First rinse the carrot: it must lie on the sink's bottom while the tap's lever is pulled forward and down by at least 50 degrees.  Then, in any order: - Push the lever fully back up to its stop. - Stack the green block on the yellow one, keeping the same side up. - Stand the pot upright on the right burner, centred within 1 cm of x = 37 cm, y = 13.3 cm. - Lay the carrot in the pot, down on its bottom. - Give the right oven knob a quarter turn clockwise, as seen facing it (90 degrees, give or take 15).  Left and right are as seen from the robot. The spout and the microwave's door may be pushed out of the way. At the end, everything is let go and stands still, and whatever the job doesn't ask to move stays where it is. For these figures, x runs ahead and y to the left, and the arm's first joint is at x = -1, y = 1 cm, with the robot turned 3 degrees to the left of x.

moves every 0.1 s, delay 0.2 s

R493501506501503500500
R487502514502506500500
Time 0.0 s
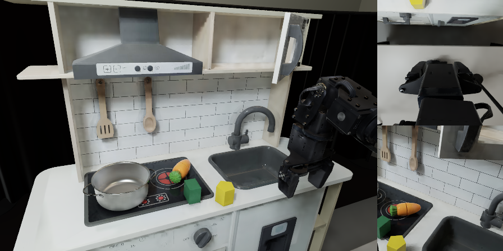C522 R548559332501599511408505461051

R473504526502509500500
R462506538503513500500
R453509546503514499500
R450511548503516499500
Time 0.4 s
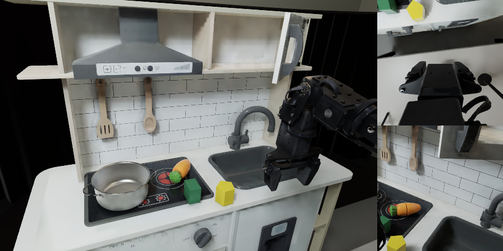C522 R542559338500599513403503477051

R448515549503516499500
R448518548503516499500
R448522548503517499500
R448524548503517499500
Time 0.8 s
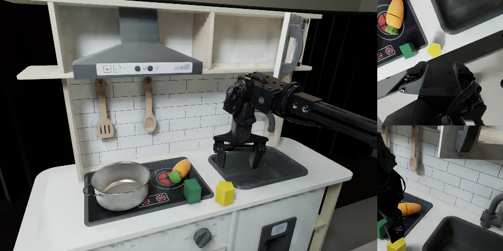C522 R524562356503598519400502506051

R453524543502515498500
R457524539502513498500
R469520528502509498500
R479517519501505498500
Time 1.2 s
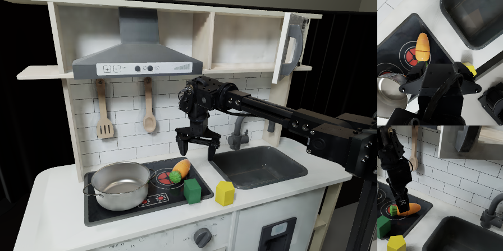C522 R506567373506597523405499532051

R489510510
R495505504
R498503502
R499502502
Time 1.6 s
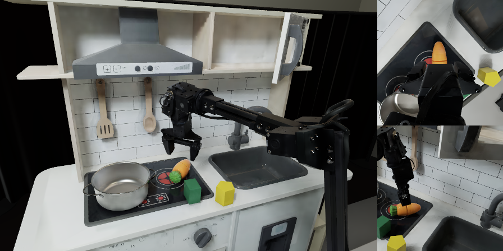C522 R499571380508597523408498539051

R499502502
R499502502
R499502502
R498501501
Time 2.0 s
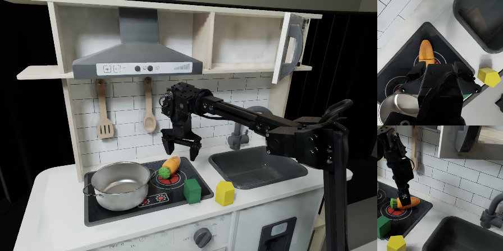C522 R499571380509597524408499539051

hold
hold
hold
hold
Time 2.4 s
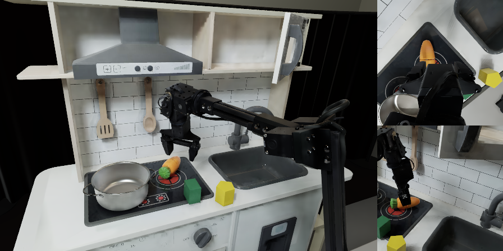C522 R498571380509597524408499539051

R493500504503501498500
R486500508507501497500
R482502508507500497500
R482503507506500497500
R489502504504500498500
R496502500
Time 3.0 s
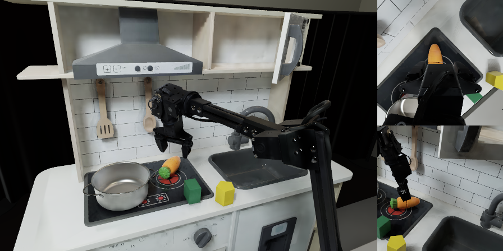C522 R494571384513594532408499540051

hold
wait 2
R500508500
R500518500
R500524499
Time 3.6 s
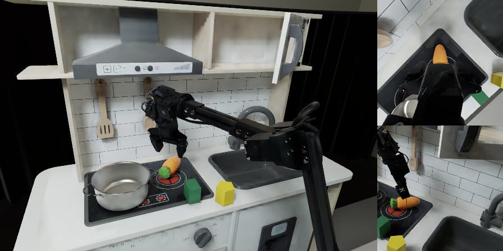C522 R492571384514593534408499540051

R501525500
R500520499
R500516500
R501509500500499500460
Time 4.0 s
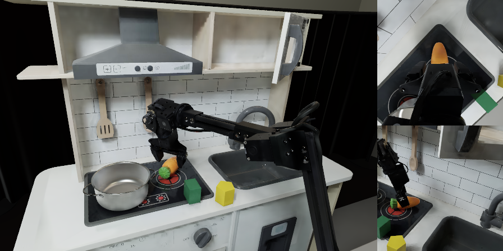C522 R492580384515593534409499541051

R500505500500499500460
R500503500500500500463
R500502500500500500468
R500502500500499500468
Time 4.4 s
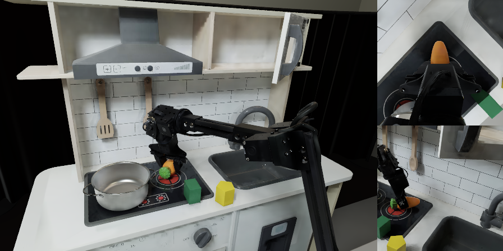C522 R492582384515593534409499541033

R500502500500499500468
hold
hold
hold
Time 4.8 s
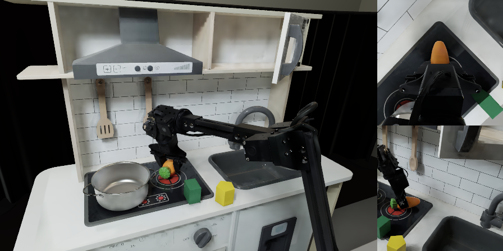C522 R492582384514593535409499541033

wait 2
R501489500
R503478500
R524480506
R543485512
R559492515
R563493518501503502490
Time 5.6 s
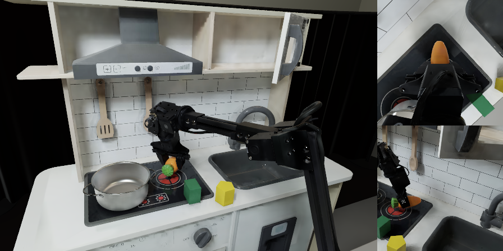C522 R496580385516593534407502538033

R564496517501503502490
R563496517502503502490
R564497516502504501490
R564498516502504501490
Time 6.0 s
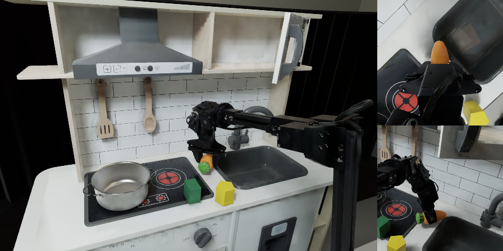C522 R519581391516593533407503537033

R556508514501503502490
R548517512501503502490
R529528506501503501490
R513536502501503500490
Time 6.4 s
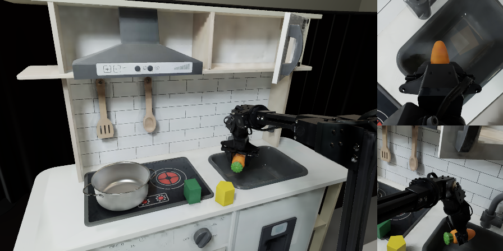C522 R540585396515593534407501538033

R504532500
R501523500
R501510502
R501502501
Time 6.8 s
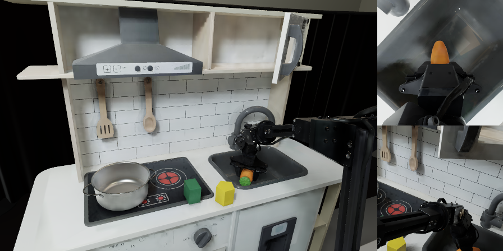C522 R545597397515593535408500540033

R500498502
R500498502
R501498502
R501498502
hold
R500499501500500500517
R500499500500500500517
R500500500500500500515
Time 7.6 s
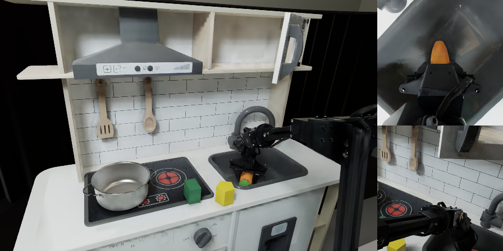C522 R545598397515593534408500540033

hold
hold
hold
hold
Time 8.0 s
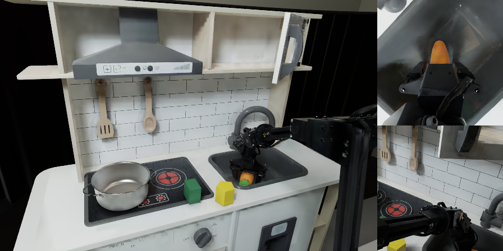C522 R545598397515593534408500540049

R500490500
R500481500
R500466503502497500500
R501457504504493500500
R505458510512484501491
R509468514516477501491
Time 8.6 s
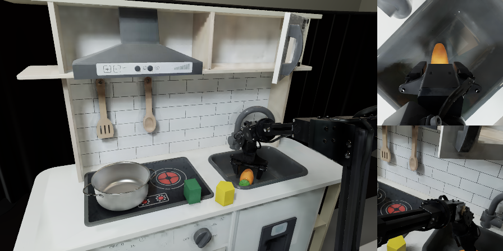C522 R545590398515592536406501535049

R514475517518476502488
R515481515517475501492
R515481518519476501489
R515480520520478502492
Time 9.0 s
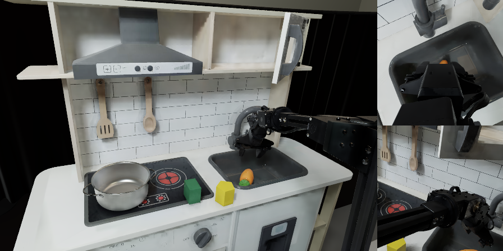C522 R547581404498584555400497500036

R511481530521484504490
R507482541523488506493
R502491542518493505495
R499503538511498505500
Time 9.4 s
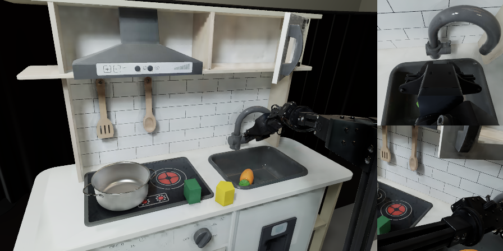C522 R548570417470558575407499463022

R496507528505500503500
R495510520
R495506511
R496503504
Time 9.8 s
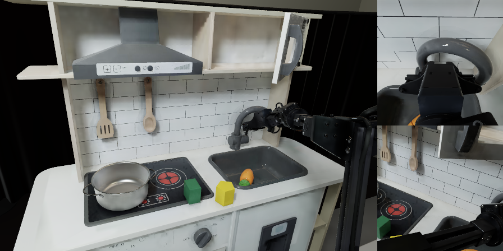C522 R549571427467549581407499463020

hold
R499498501
R498498501
hold
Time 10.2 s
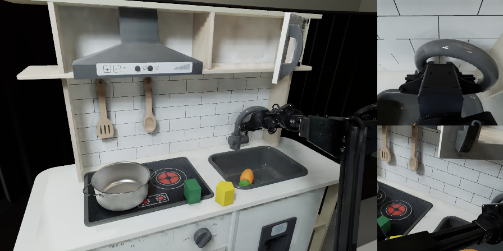C522 R548572429467550580407498463020

hold
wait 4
R500500500500500500495
R500499500500500500495
R500500500500500500495
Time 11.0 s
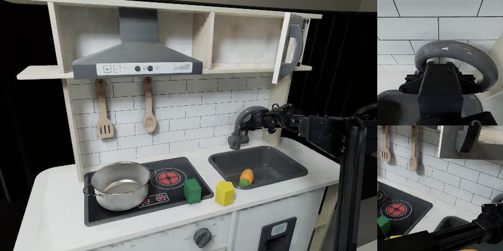C522 R548572429467549581407499463019

R500500500500500500495
R501500500500500500495
R501500500500500500495
R500500499500500500495
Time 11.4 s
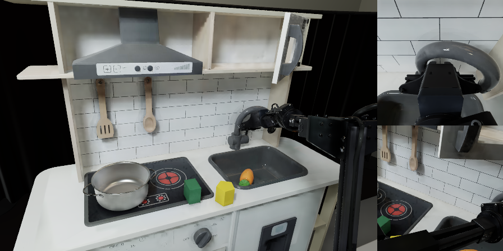C522 R548571429467549581407499463011

R499500499500499500495
R499500500500499500495
R499501500500500500495
R500500500500500500495
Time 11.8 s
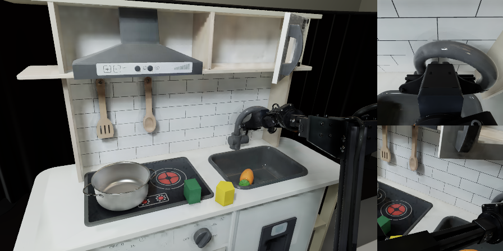C522 R549571430468549581407499464007

R500500496501500500509
R502501492
R505503488503500501500
R506507485503500501500
R508510484502501502500
R507512485502500502500
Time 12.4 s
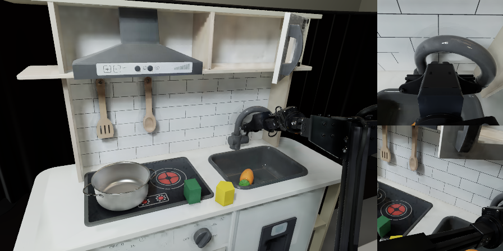C522 R549572428468545583407500464007

R506515488502500502500
R505517490502501502500
R504517492
R503517494
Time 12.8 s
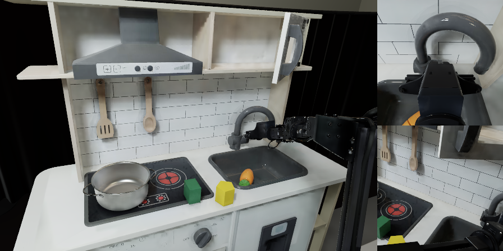C522 R551576424467540586407500464007

R502511496
R502508496
R502508496
R502508496
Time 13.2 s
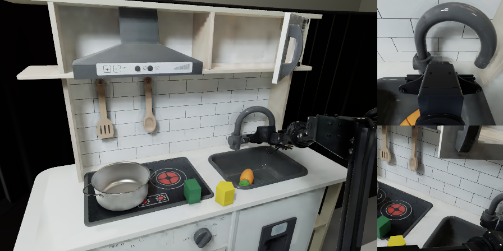C522 R551577423467537587407501464007

R502508496
R502507496
R501505497
R502504498
R501503498
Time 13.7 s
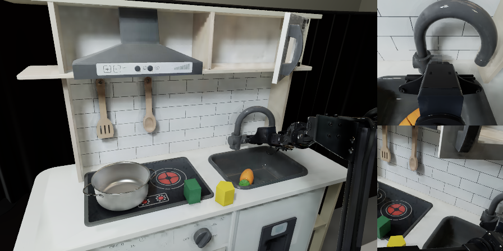C522 R551578423467538587407500464007

R500504498
R500503498
R499497499
R500492500
R499486502498499499500
R499480505497500498500
R496478511498500497500
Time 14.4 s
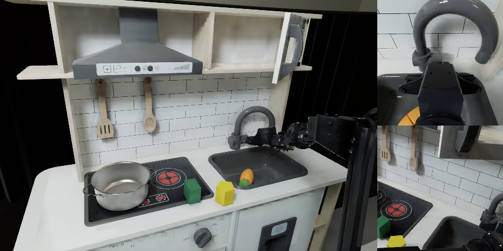C522 R552579422467541585407498464007

R494476516499500498500
R492477520500500499500
R490481522501500498500
R492491518
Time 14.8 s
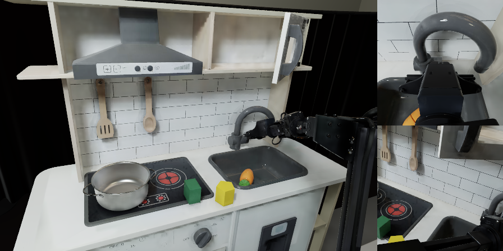C522 R551574425467549581407498464007

R493496516
R496496510
R497496506
R497496505
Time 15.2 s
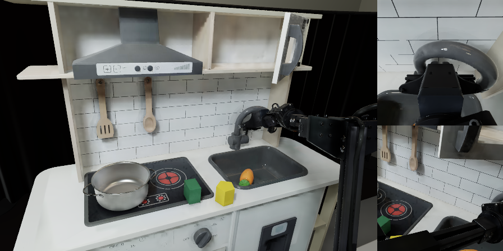C522 R549572430468550580407499464007

R497497505
R497496505
R497496505
R497496505
R497496505
R497496505501500500514
R497496505501500500514
R498497504502500500509
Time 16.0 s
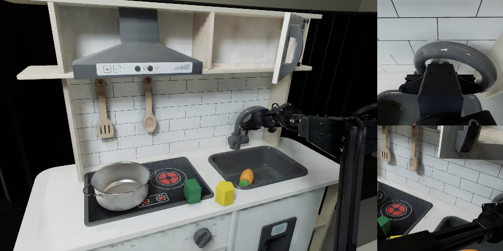C522 R548572430468550580407499463012

R499495502
R499496501
R499497501
R499497501
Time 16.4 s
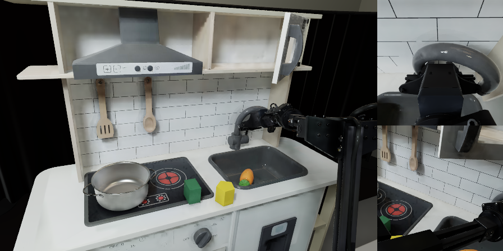C522 R548572431468550580407499464020

R503489494
R505480487
R509478471499500499500
R513476456498500499500
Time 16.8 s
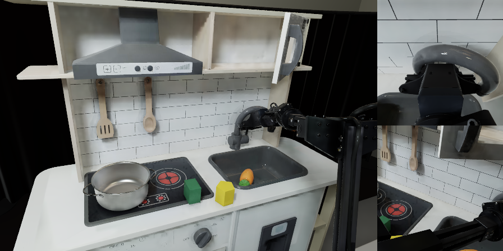C522 R548571431468550581407499464020

R494483446491501496505
R474494442485502493505
R460499441482500492507
R451501441481497492505
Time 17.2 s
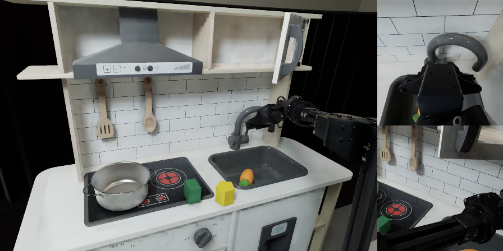C522 R548566414472559576406498467023

R451503442481497492508
R452505442480498492505
R452506441480498492507
R453506441480498492505
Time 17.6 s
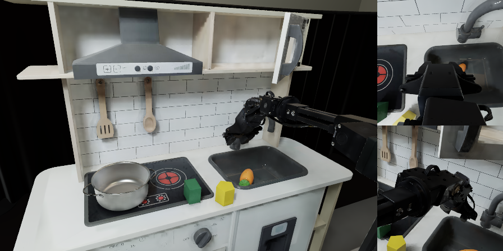C522 R531568392480581555405497469032

R455507444481498492507
R458506448482498492505
R469504462487497494500
R479504474491498495500
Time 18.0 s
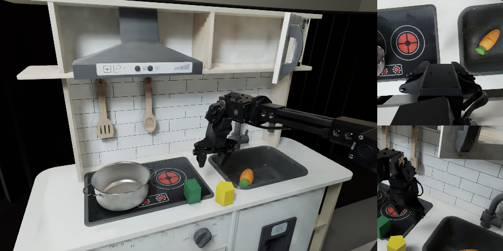C522 R513571370489595529404497471041

R489504484494500496500
R494503491496500498500
R498502495
R501502499
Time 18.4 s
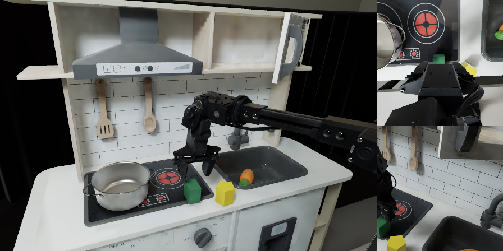C522 R505572360493598519405499468042

R502501500
R503502500
R503501500
R503501500
R502501501
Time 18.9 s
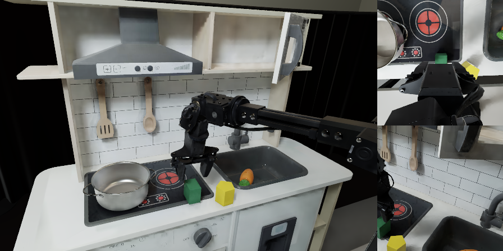C522 R505572359493598518405499468042

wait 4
R500508500
R500515500
R501521499
R500523500
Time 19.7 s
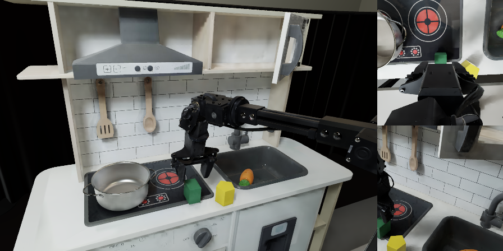C522 R505573359494598517405500468042

R500519500
R500515500
R500509500500500500460
R500505500500500500460
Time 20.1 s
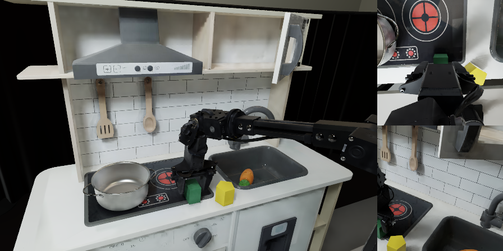C522 R505581359494598516405500468042

R500502500501500500472
R500502500501500500476
R500502500500500500476
R500502500500500500476
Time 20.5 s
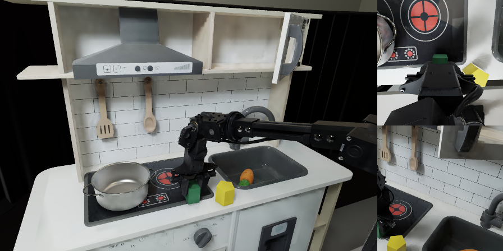C522 R505581359494599516405500469026

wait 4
R501490500
R500479500
R508466501
R516455502
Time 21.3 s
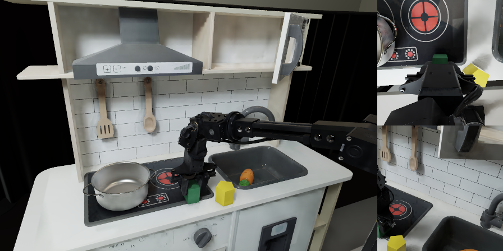C522 R505580359495599515405500469026

R534465503
R547477504503501503490
R543486502501502502490
R532489501
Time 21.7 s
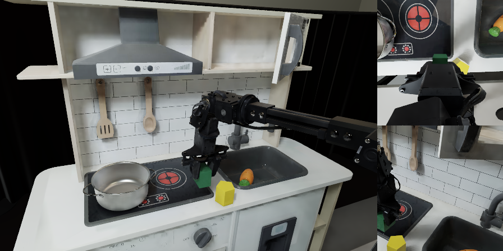C522 R513571360495599516406501467026

R516492500
R507493499
R502494498
R501495497
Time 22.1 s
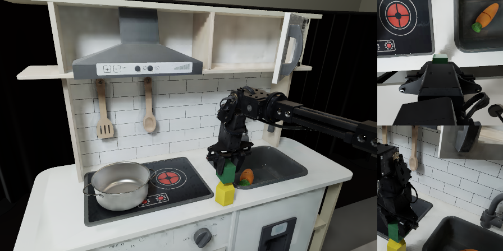C522 R523569361495598517405500469026

R502495497
R501494497
R502496499
R501497500
hold
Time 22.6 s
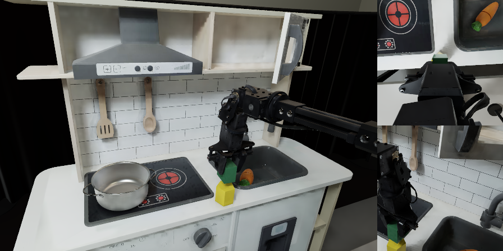C522 R523568360495599516405500469026

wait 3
R500503500
R500506500
R500507501
R500509500
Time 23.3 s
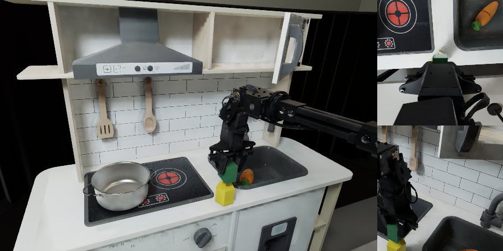C522 R524568360495599516405500469026

R499508501
R499508501
R499509501
R499509501
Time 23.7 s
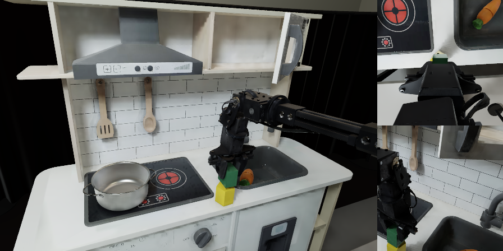C522 R524571360495599515405500469026

R499505501
R499503501
R499502501
R499502501
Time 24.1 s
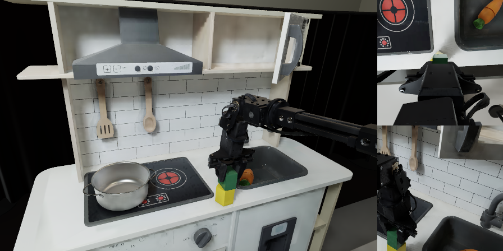C522 R524572360495599516405500469026

R500503501
R500502500
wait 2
R500501500500500500517
R500501500500500500517
R500501500500500500514
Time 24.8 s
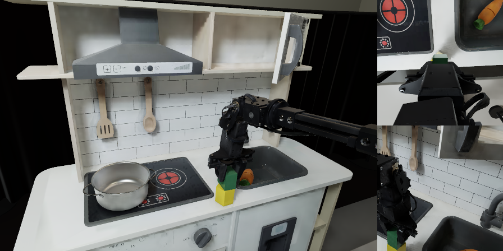C522 R524573360495599516405500468027

hold
hold
hold
hold
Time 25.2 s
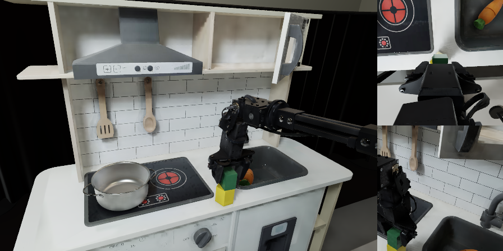C522 R524573360495599516405500468041

R500488500
R500477500
R489470499499505500500
R478468497498509500500
R455485494496516500500
R437507492492522499500
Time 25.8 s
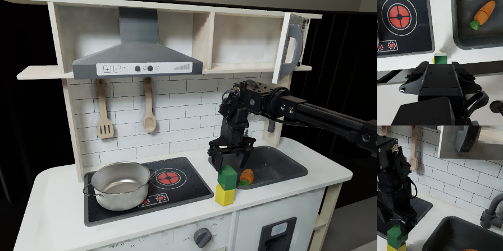C522 R522564360494598516403499475041

R429519489490522497494
R429520488490522497494
R438518489492518497494
R448517490493514497500
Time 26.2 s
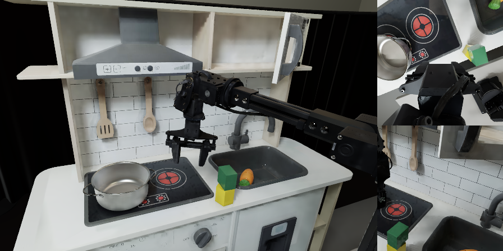C522 R496564357497600508401496516036

R466512492495509498500
R480508495496505498500
R492504497498502498500
R497502499
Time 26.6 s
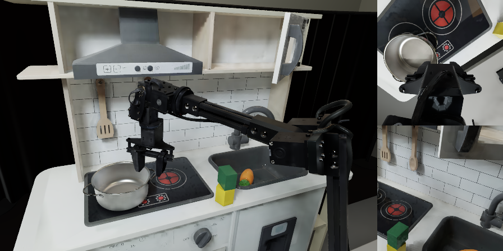C522 R482567355499600502405498531033

R499501498
R499501498
hold
hold
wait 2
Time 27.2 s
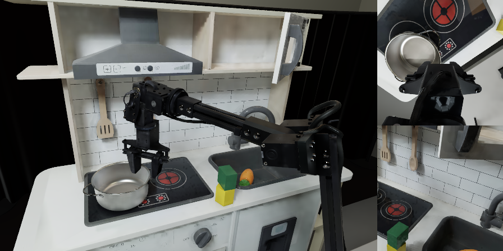C522 R481568355499600501405499531033

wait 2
R500511500
R500523500
R501526500
R501522500
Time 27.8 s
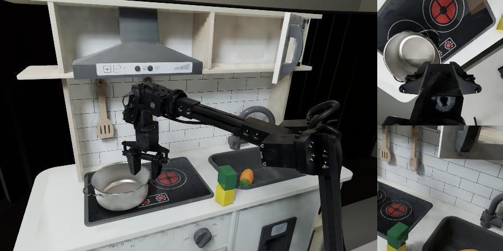C522 R481570355500600500405500531033

R500512500500500500467
R501504500500500500467
R500502500500500501481
R501502500500500500495
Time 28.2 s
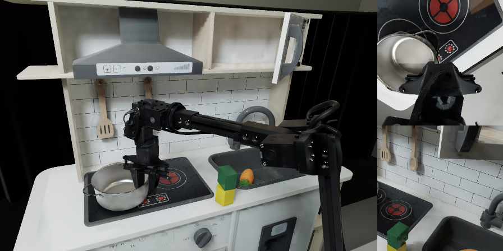C522 R481577355501600500405500532006

R500502500500500500495
R500502500500500500495
hold
hold
hold
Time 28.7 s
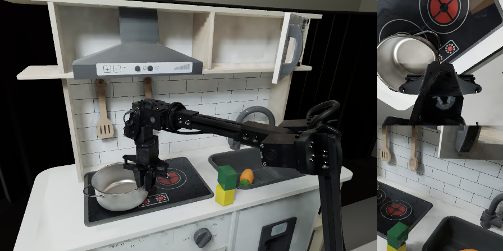C522 R481577355500600500405500532006

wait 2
R504490502
R507479505
R524482520
R539489534
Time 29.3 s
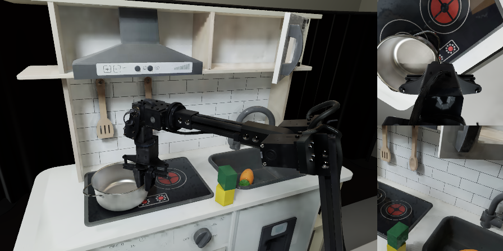C522 R481576355501600500405500532006

R550491544501503502496
R554491546501504502496
R544497535501503501496
R532502526502503501496
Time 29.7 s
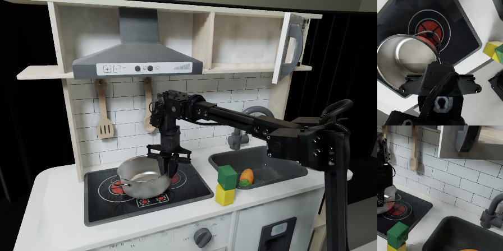C522 R494575366502600498404503529006

R518505514502502501496
R507507506
R504504502
R503501502
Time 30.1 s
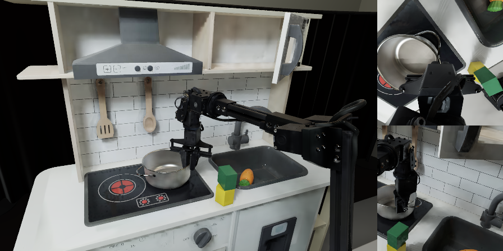C522 R503576374500600499405500530006

R503500502
R504500502
R503500502
R503500502
R503501501
R503500501
R502500501
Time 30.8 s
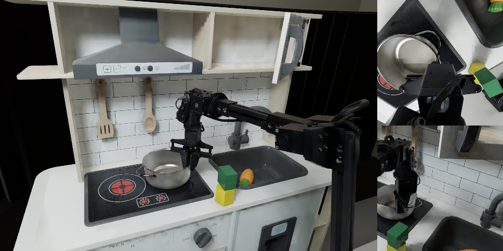C522 R504576374499600500405499530006

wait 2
R500500500500501500523
R500500500500501500523
R500499501500500501516
R497499499
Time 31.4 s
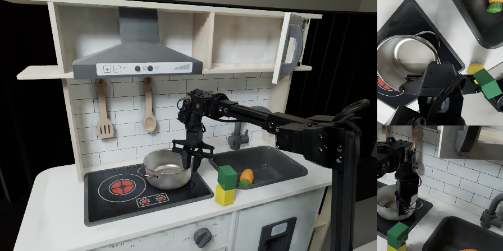C522 R505576374500600500405500531018

R497498499
R498499499
R498499500
R499489500
R499478500
R503466502
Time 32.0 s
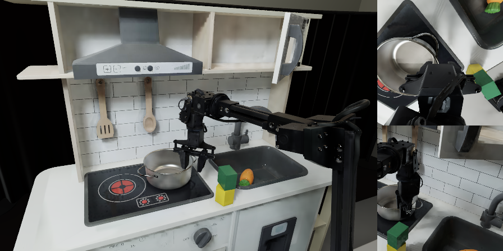C522 R505576374500600500405500532027

R506459504
R525486515501502500508
R545516526501503500508
R557532530500505500511
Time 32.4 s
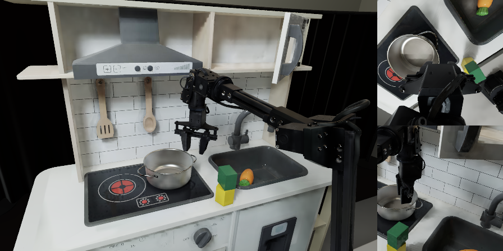C522 R508564376500600500405500530030

R560530531500506500507
R559530529500506500510
R557531529500506500507
R549528524499505500508
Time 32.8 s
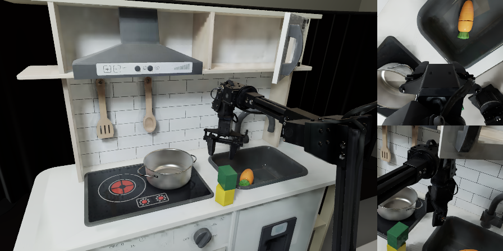C522 R529576388499600501406499534043

R539524519499504500505
R525516512
R515509507
R506503504
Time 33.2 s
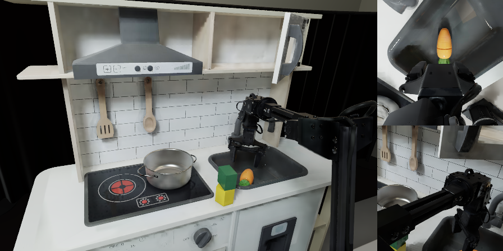C522 R542584394500600500408500539050

R502501503
R501500502
R501499502
R501499502
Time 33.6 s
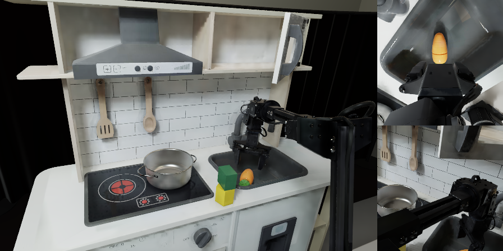C522 R545586395500600499408500539050

R501500502
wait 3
R500509501
R500519501
R500526498
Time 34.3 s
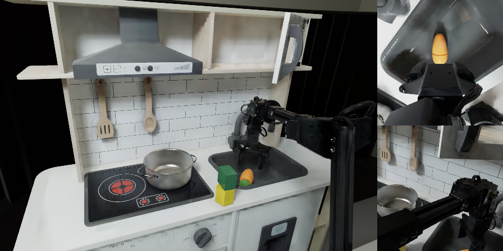C522 R545586396499600500408499539050

R500529496
R500523496
R500518497
R500510497498500500460
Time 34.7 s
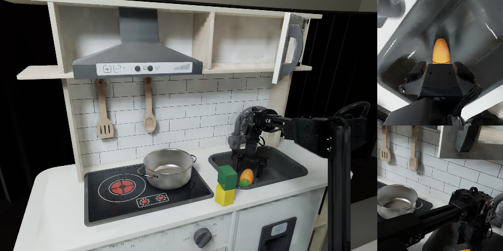C522 R545594397499600502408499539050

R500505497498500500460
R501502497499500500463
R501502497499500500468
R501502497499500500469
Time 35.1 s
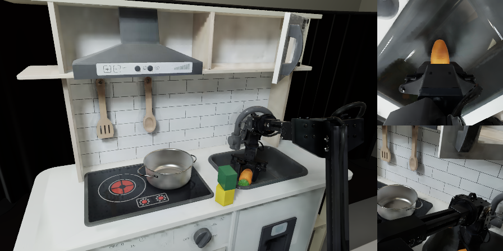C522 R545597397499600501408499539033

R501502498499500499469
hold
R500501498
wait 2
R500490499
R500480500
R496464498500499500490
R491451498502497500490
R476449492504491501490
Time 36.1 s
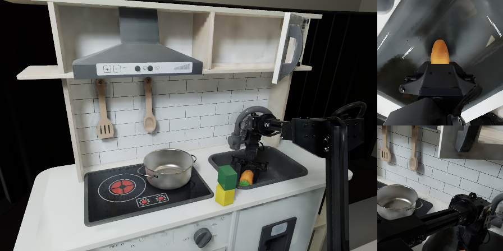C522 R545596395500600497408501539032

R463454484504486501490
R453460478503482501490
R449462477504480501490
R448465477503480501490
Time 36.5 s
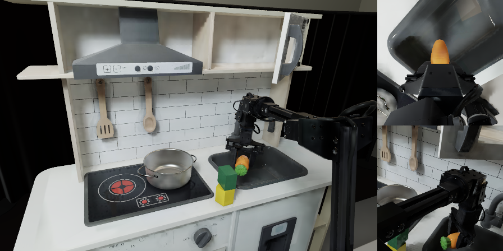C522 R537581390500600496404501529032

R446466476503480501490
R444470477503479501490
R443472478503479502490
R442480483502479502490
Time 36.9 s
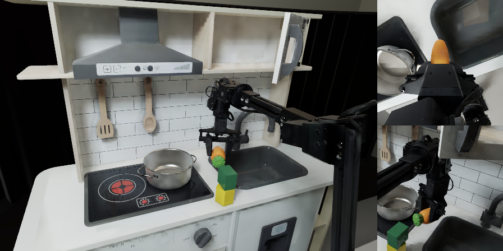C522 R516569380501600498400501501032

R441489487501480501490
R451503495500484500490
R462509500499488500490
R481507501499494499490
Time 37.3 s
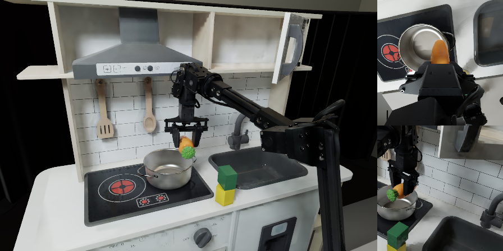C522 R498563376499600501402499479032

R493502501
R498497499
R498496500
R498496500
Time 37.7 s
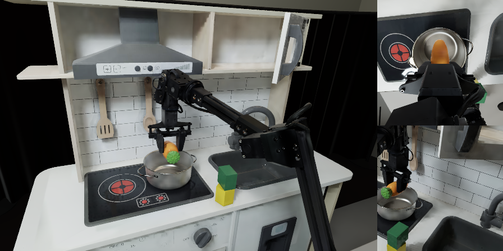C522 R492566377500600499404500472032

R498495499
R499497499
hold
hold
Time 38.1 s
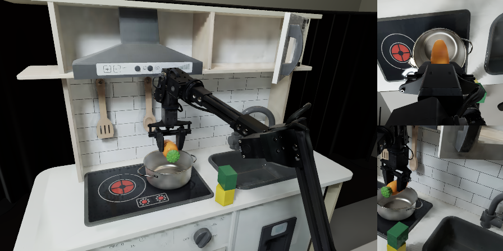C522 R492565377500600500404500472032

hold
hold
R500511500
R500521500
R501530499
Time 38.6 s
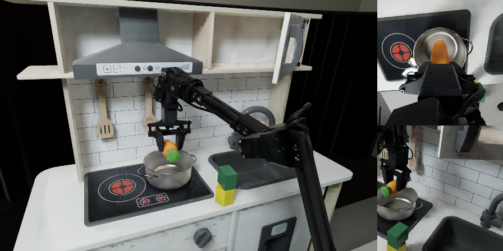C522 R492565377500600499404500471032

R501533499
R501525499
R501517499
R500507500501500501515
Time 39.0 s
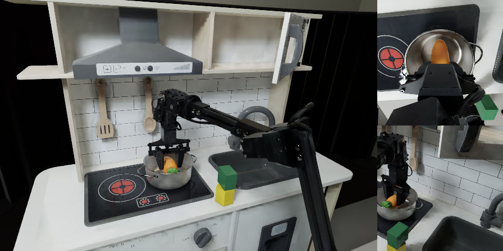C522 R492578376501600498404501471032

R500501500501500501515
R500501500501500501513
hold
hold
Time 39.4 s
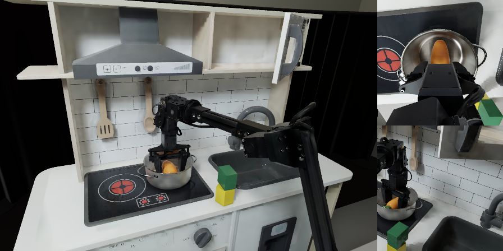C522 R492581376501600498404500471045

hold
hold
hold
hold
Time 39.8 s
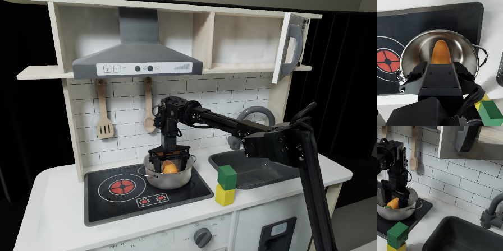C522 R492581376501600499404500471046

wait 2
R500489500
R500479500
R504466495501499501500
R507459488502497501500
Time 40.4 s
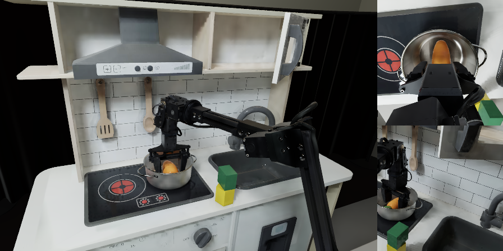C522 R491578377500600499404500471046

R520473469507491504492
R529491451511485507492
R537497441512484507488
R537495442513484508492
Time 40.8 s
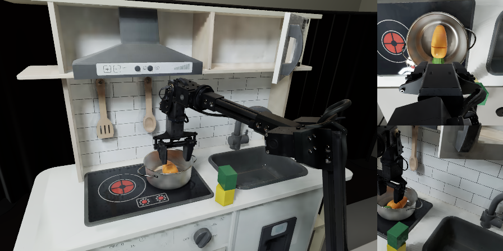C522 R498571365496600504409498460039

R541504449513484507493
R544513454512485507500
R534528468516487512500
R522540478520489517500
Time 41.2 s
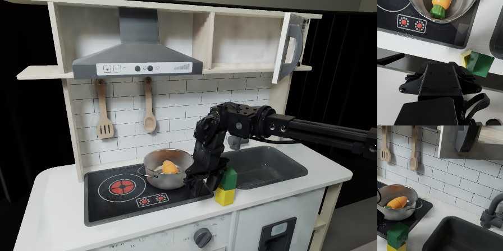C522 R512574347486598516419498441030

R508540487518500523500
R497534494515510530500
R493527499509517533500
R495523499504518533500
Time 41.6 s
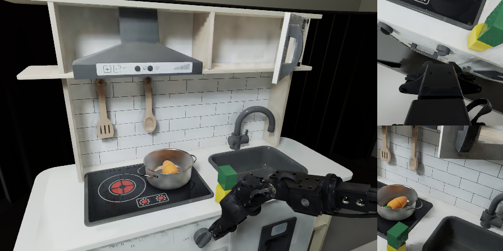C522 R518590340459582539426495433029

R496519500499520532500
R497519500494521529500
R497519500494521523500
R498520499495520518500
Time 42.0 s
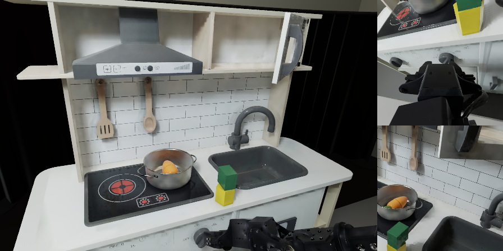C522 R515596341439550561421458455029

R495521500506520509500
R494522503516522500500
R491519507514516496500
R487515510511508496500
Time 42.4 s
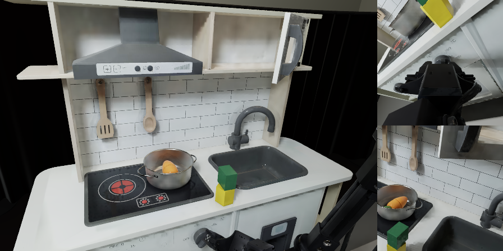C522 R516600344453532582424437481029

R491513506504502496500
R498508503
R499503501
R498502501
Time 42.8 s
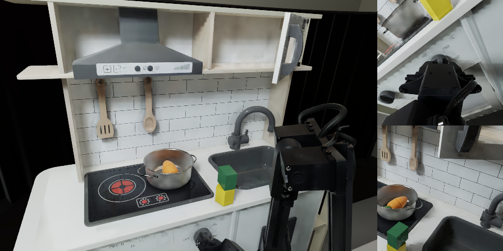C522 R513603346460525588421442480029

R498501501
R498501501
hold
hold
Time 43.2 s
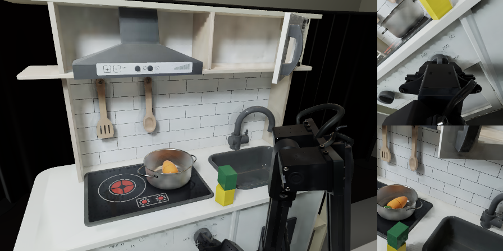C522 R513604347460525588421442481029

hold
R500500500500500500479
R500500500500500500479
R500501500500500500489
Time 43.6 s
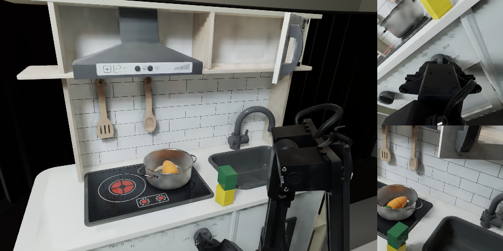C522 R512604347460525588421442481019

hold
hold
hold
R500500500495503511500
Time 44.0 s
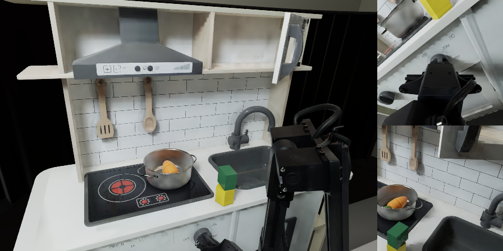C522 R512604347460525588421441481010

R500500500489506522500
R500501500484509533500
R500500500481511541500
R500500500480512544500
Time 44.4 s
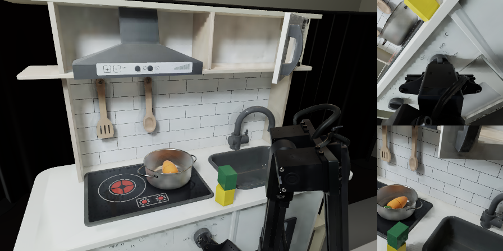C522 R512604347460525588442418497010

R500500499479512545500
R500500499479512544500
R500500499480512544500
R500499500484510536500
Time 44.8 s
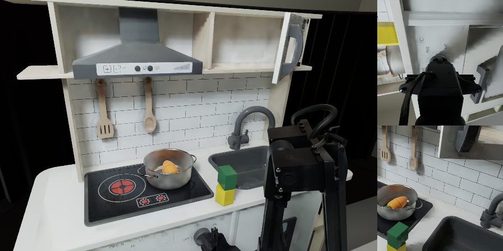C522 R512604347460526588499404528010

R499499500488507528500
R499499500494504515500
R500498500499501504500
hold
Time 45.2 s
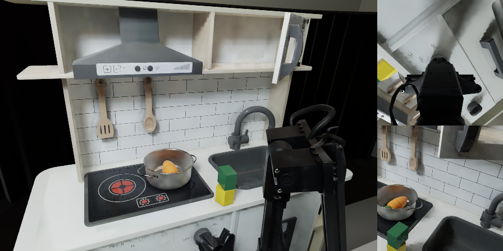C522 R512604347460526588547424544010

hold
R500498498
R502498495
R503497494500500501518
R503497493500500500518
R505496488500499500512
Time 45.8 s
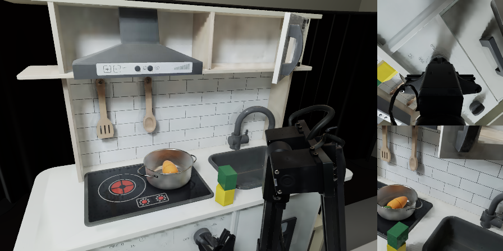C522 R512604346461526588548424544013

R507495484
R508494479
R508493475
R503495482500496500500
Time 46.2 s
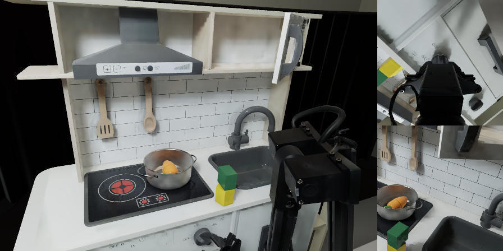C522 R515603342463525589549424542027

R498498490499495500500
R501501498
R502501499
R502501500
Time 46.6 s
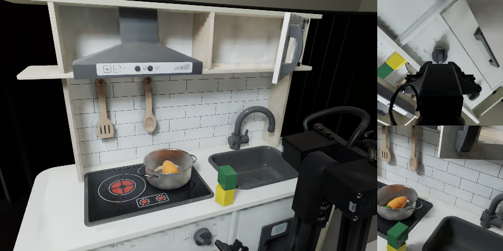C522 R516601337460524588550425543027

R503501500
hold
hold
hold
hold
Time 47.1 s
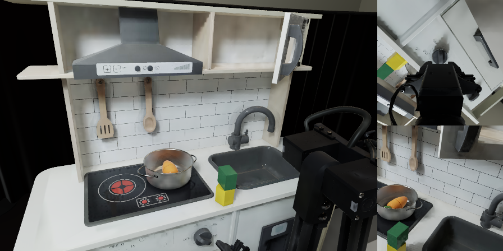C522 R516601337460525588549424543027

hold
hold
hold
hold
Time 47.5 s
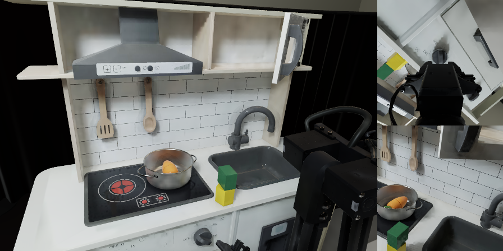C522 R516601337460525588549424543027

hold
hold
hold
hold
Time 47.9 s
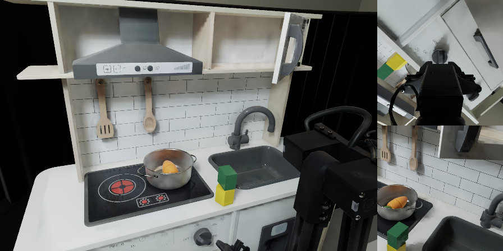C522 R516601337460525588549424544027

hold
hold
hold
hold
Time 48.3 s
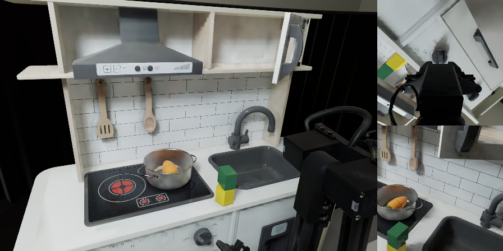C522 R516601337460525588549424544027

done
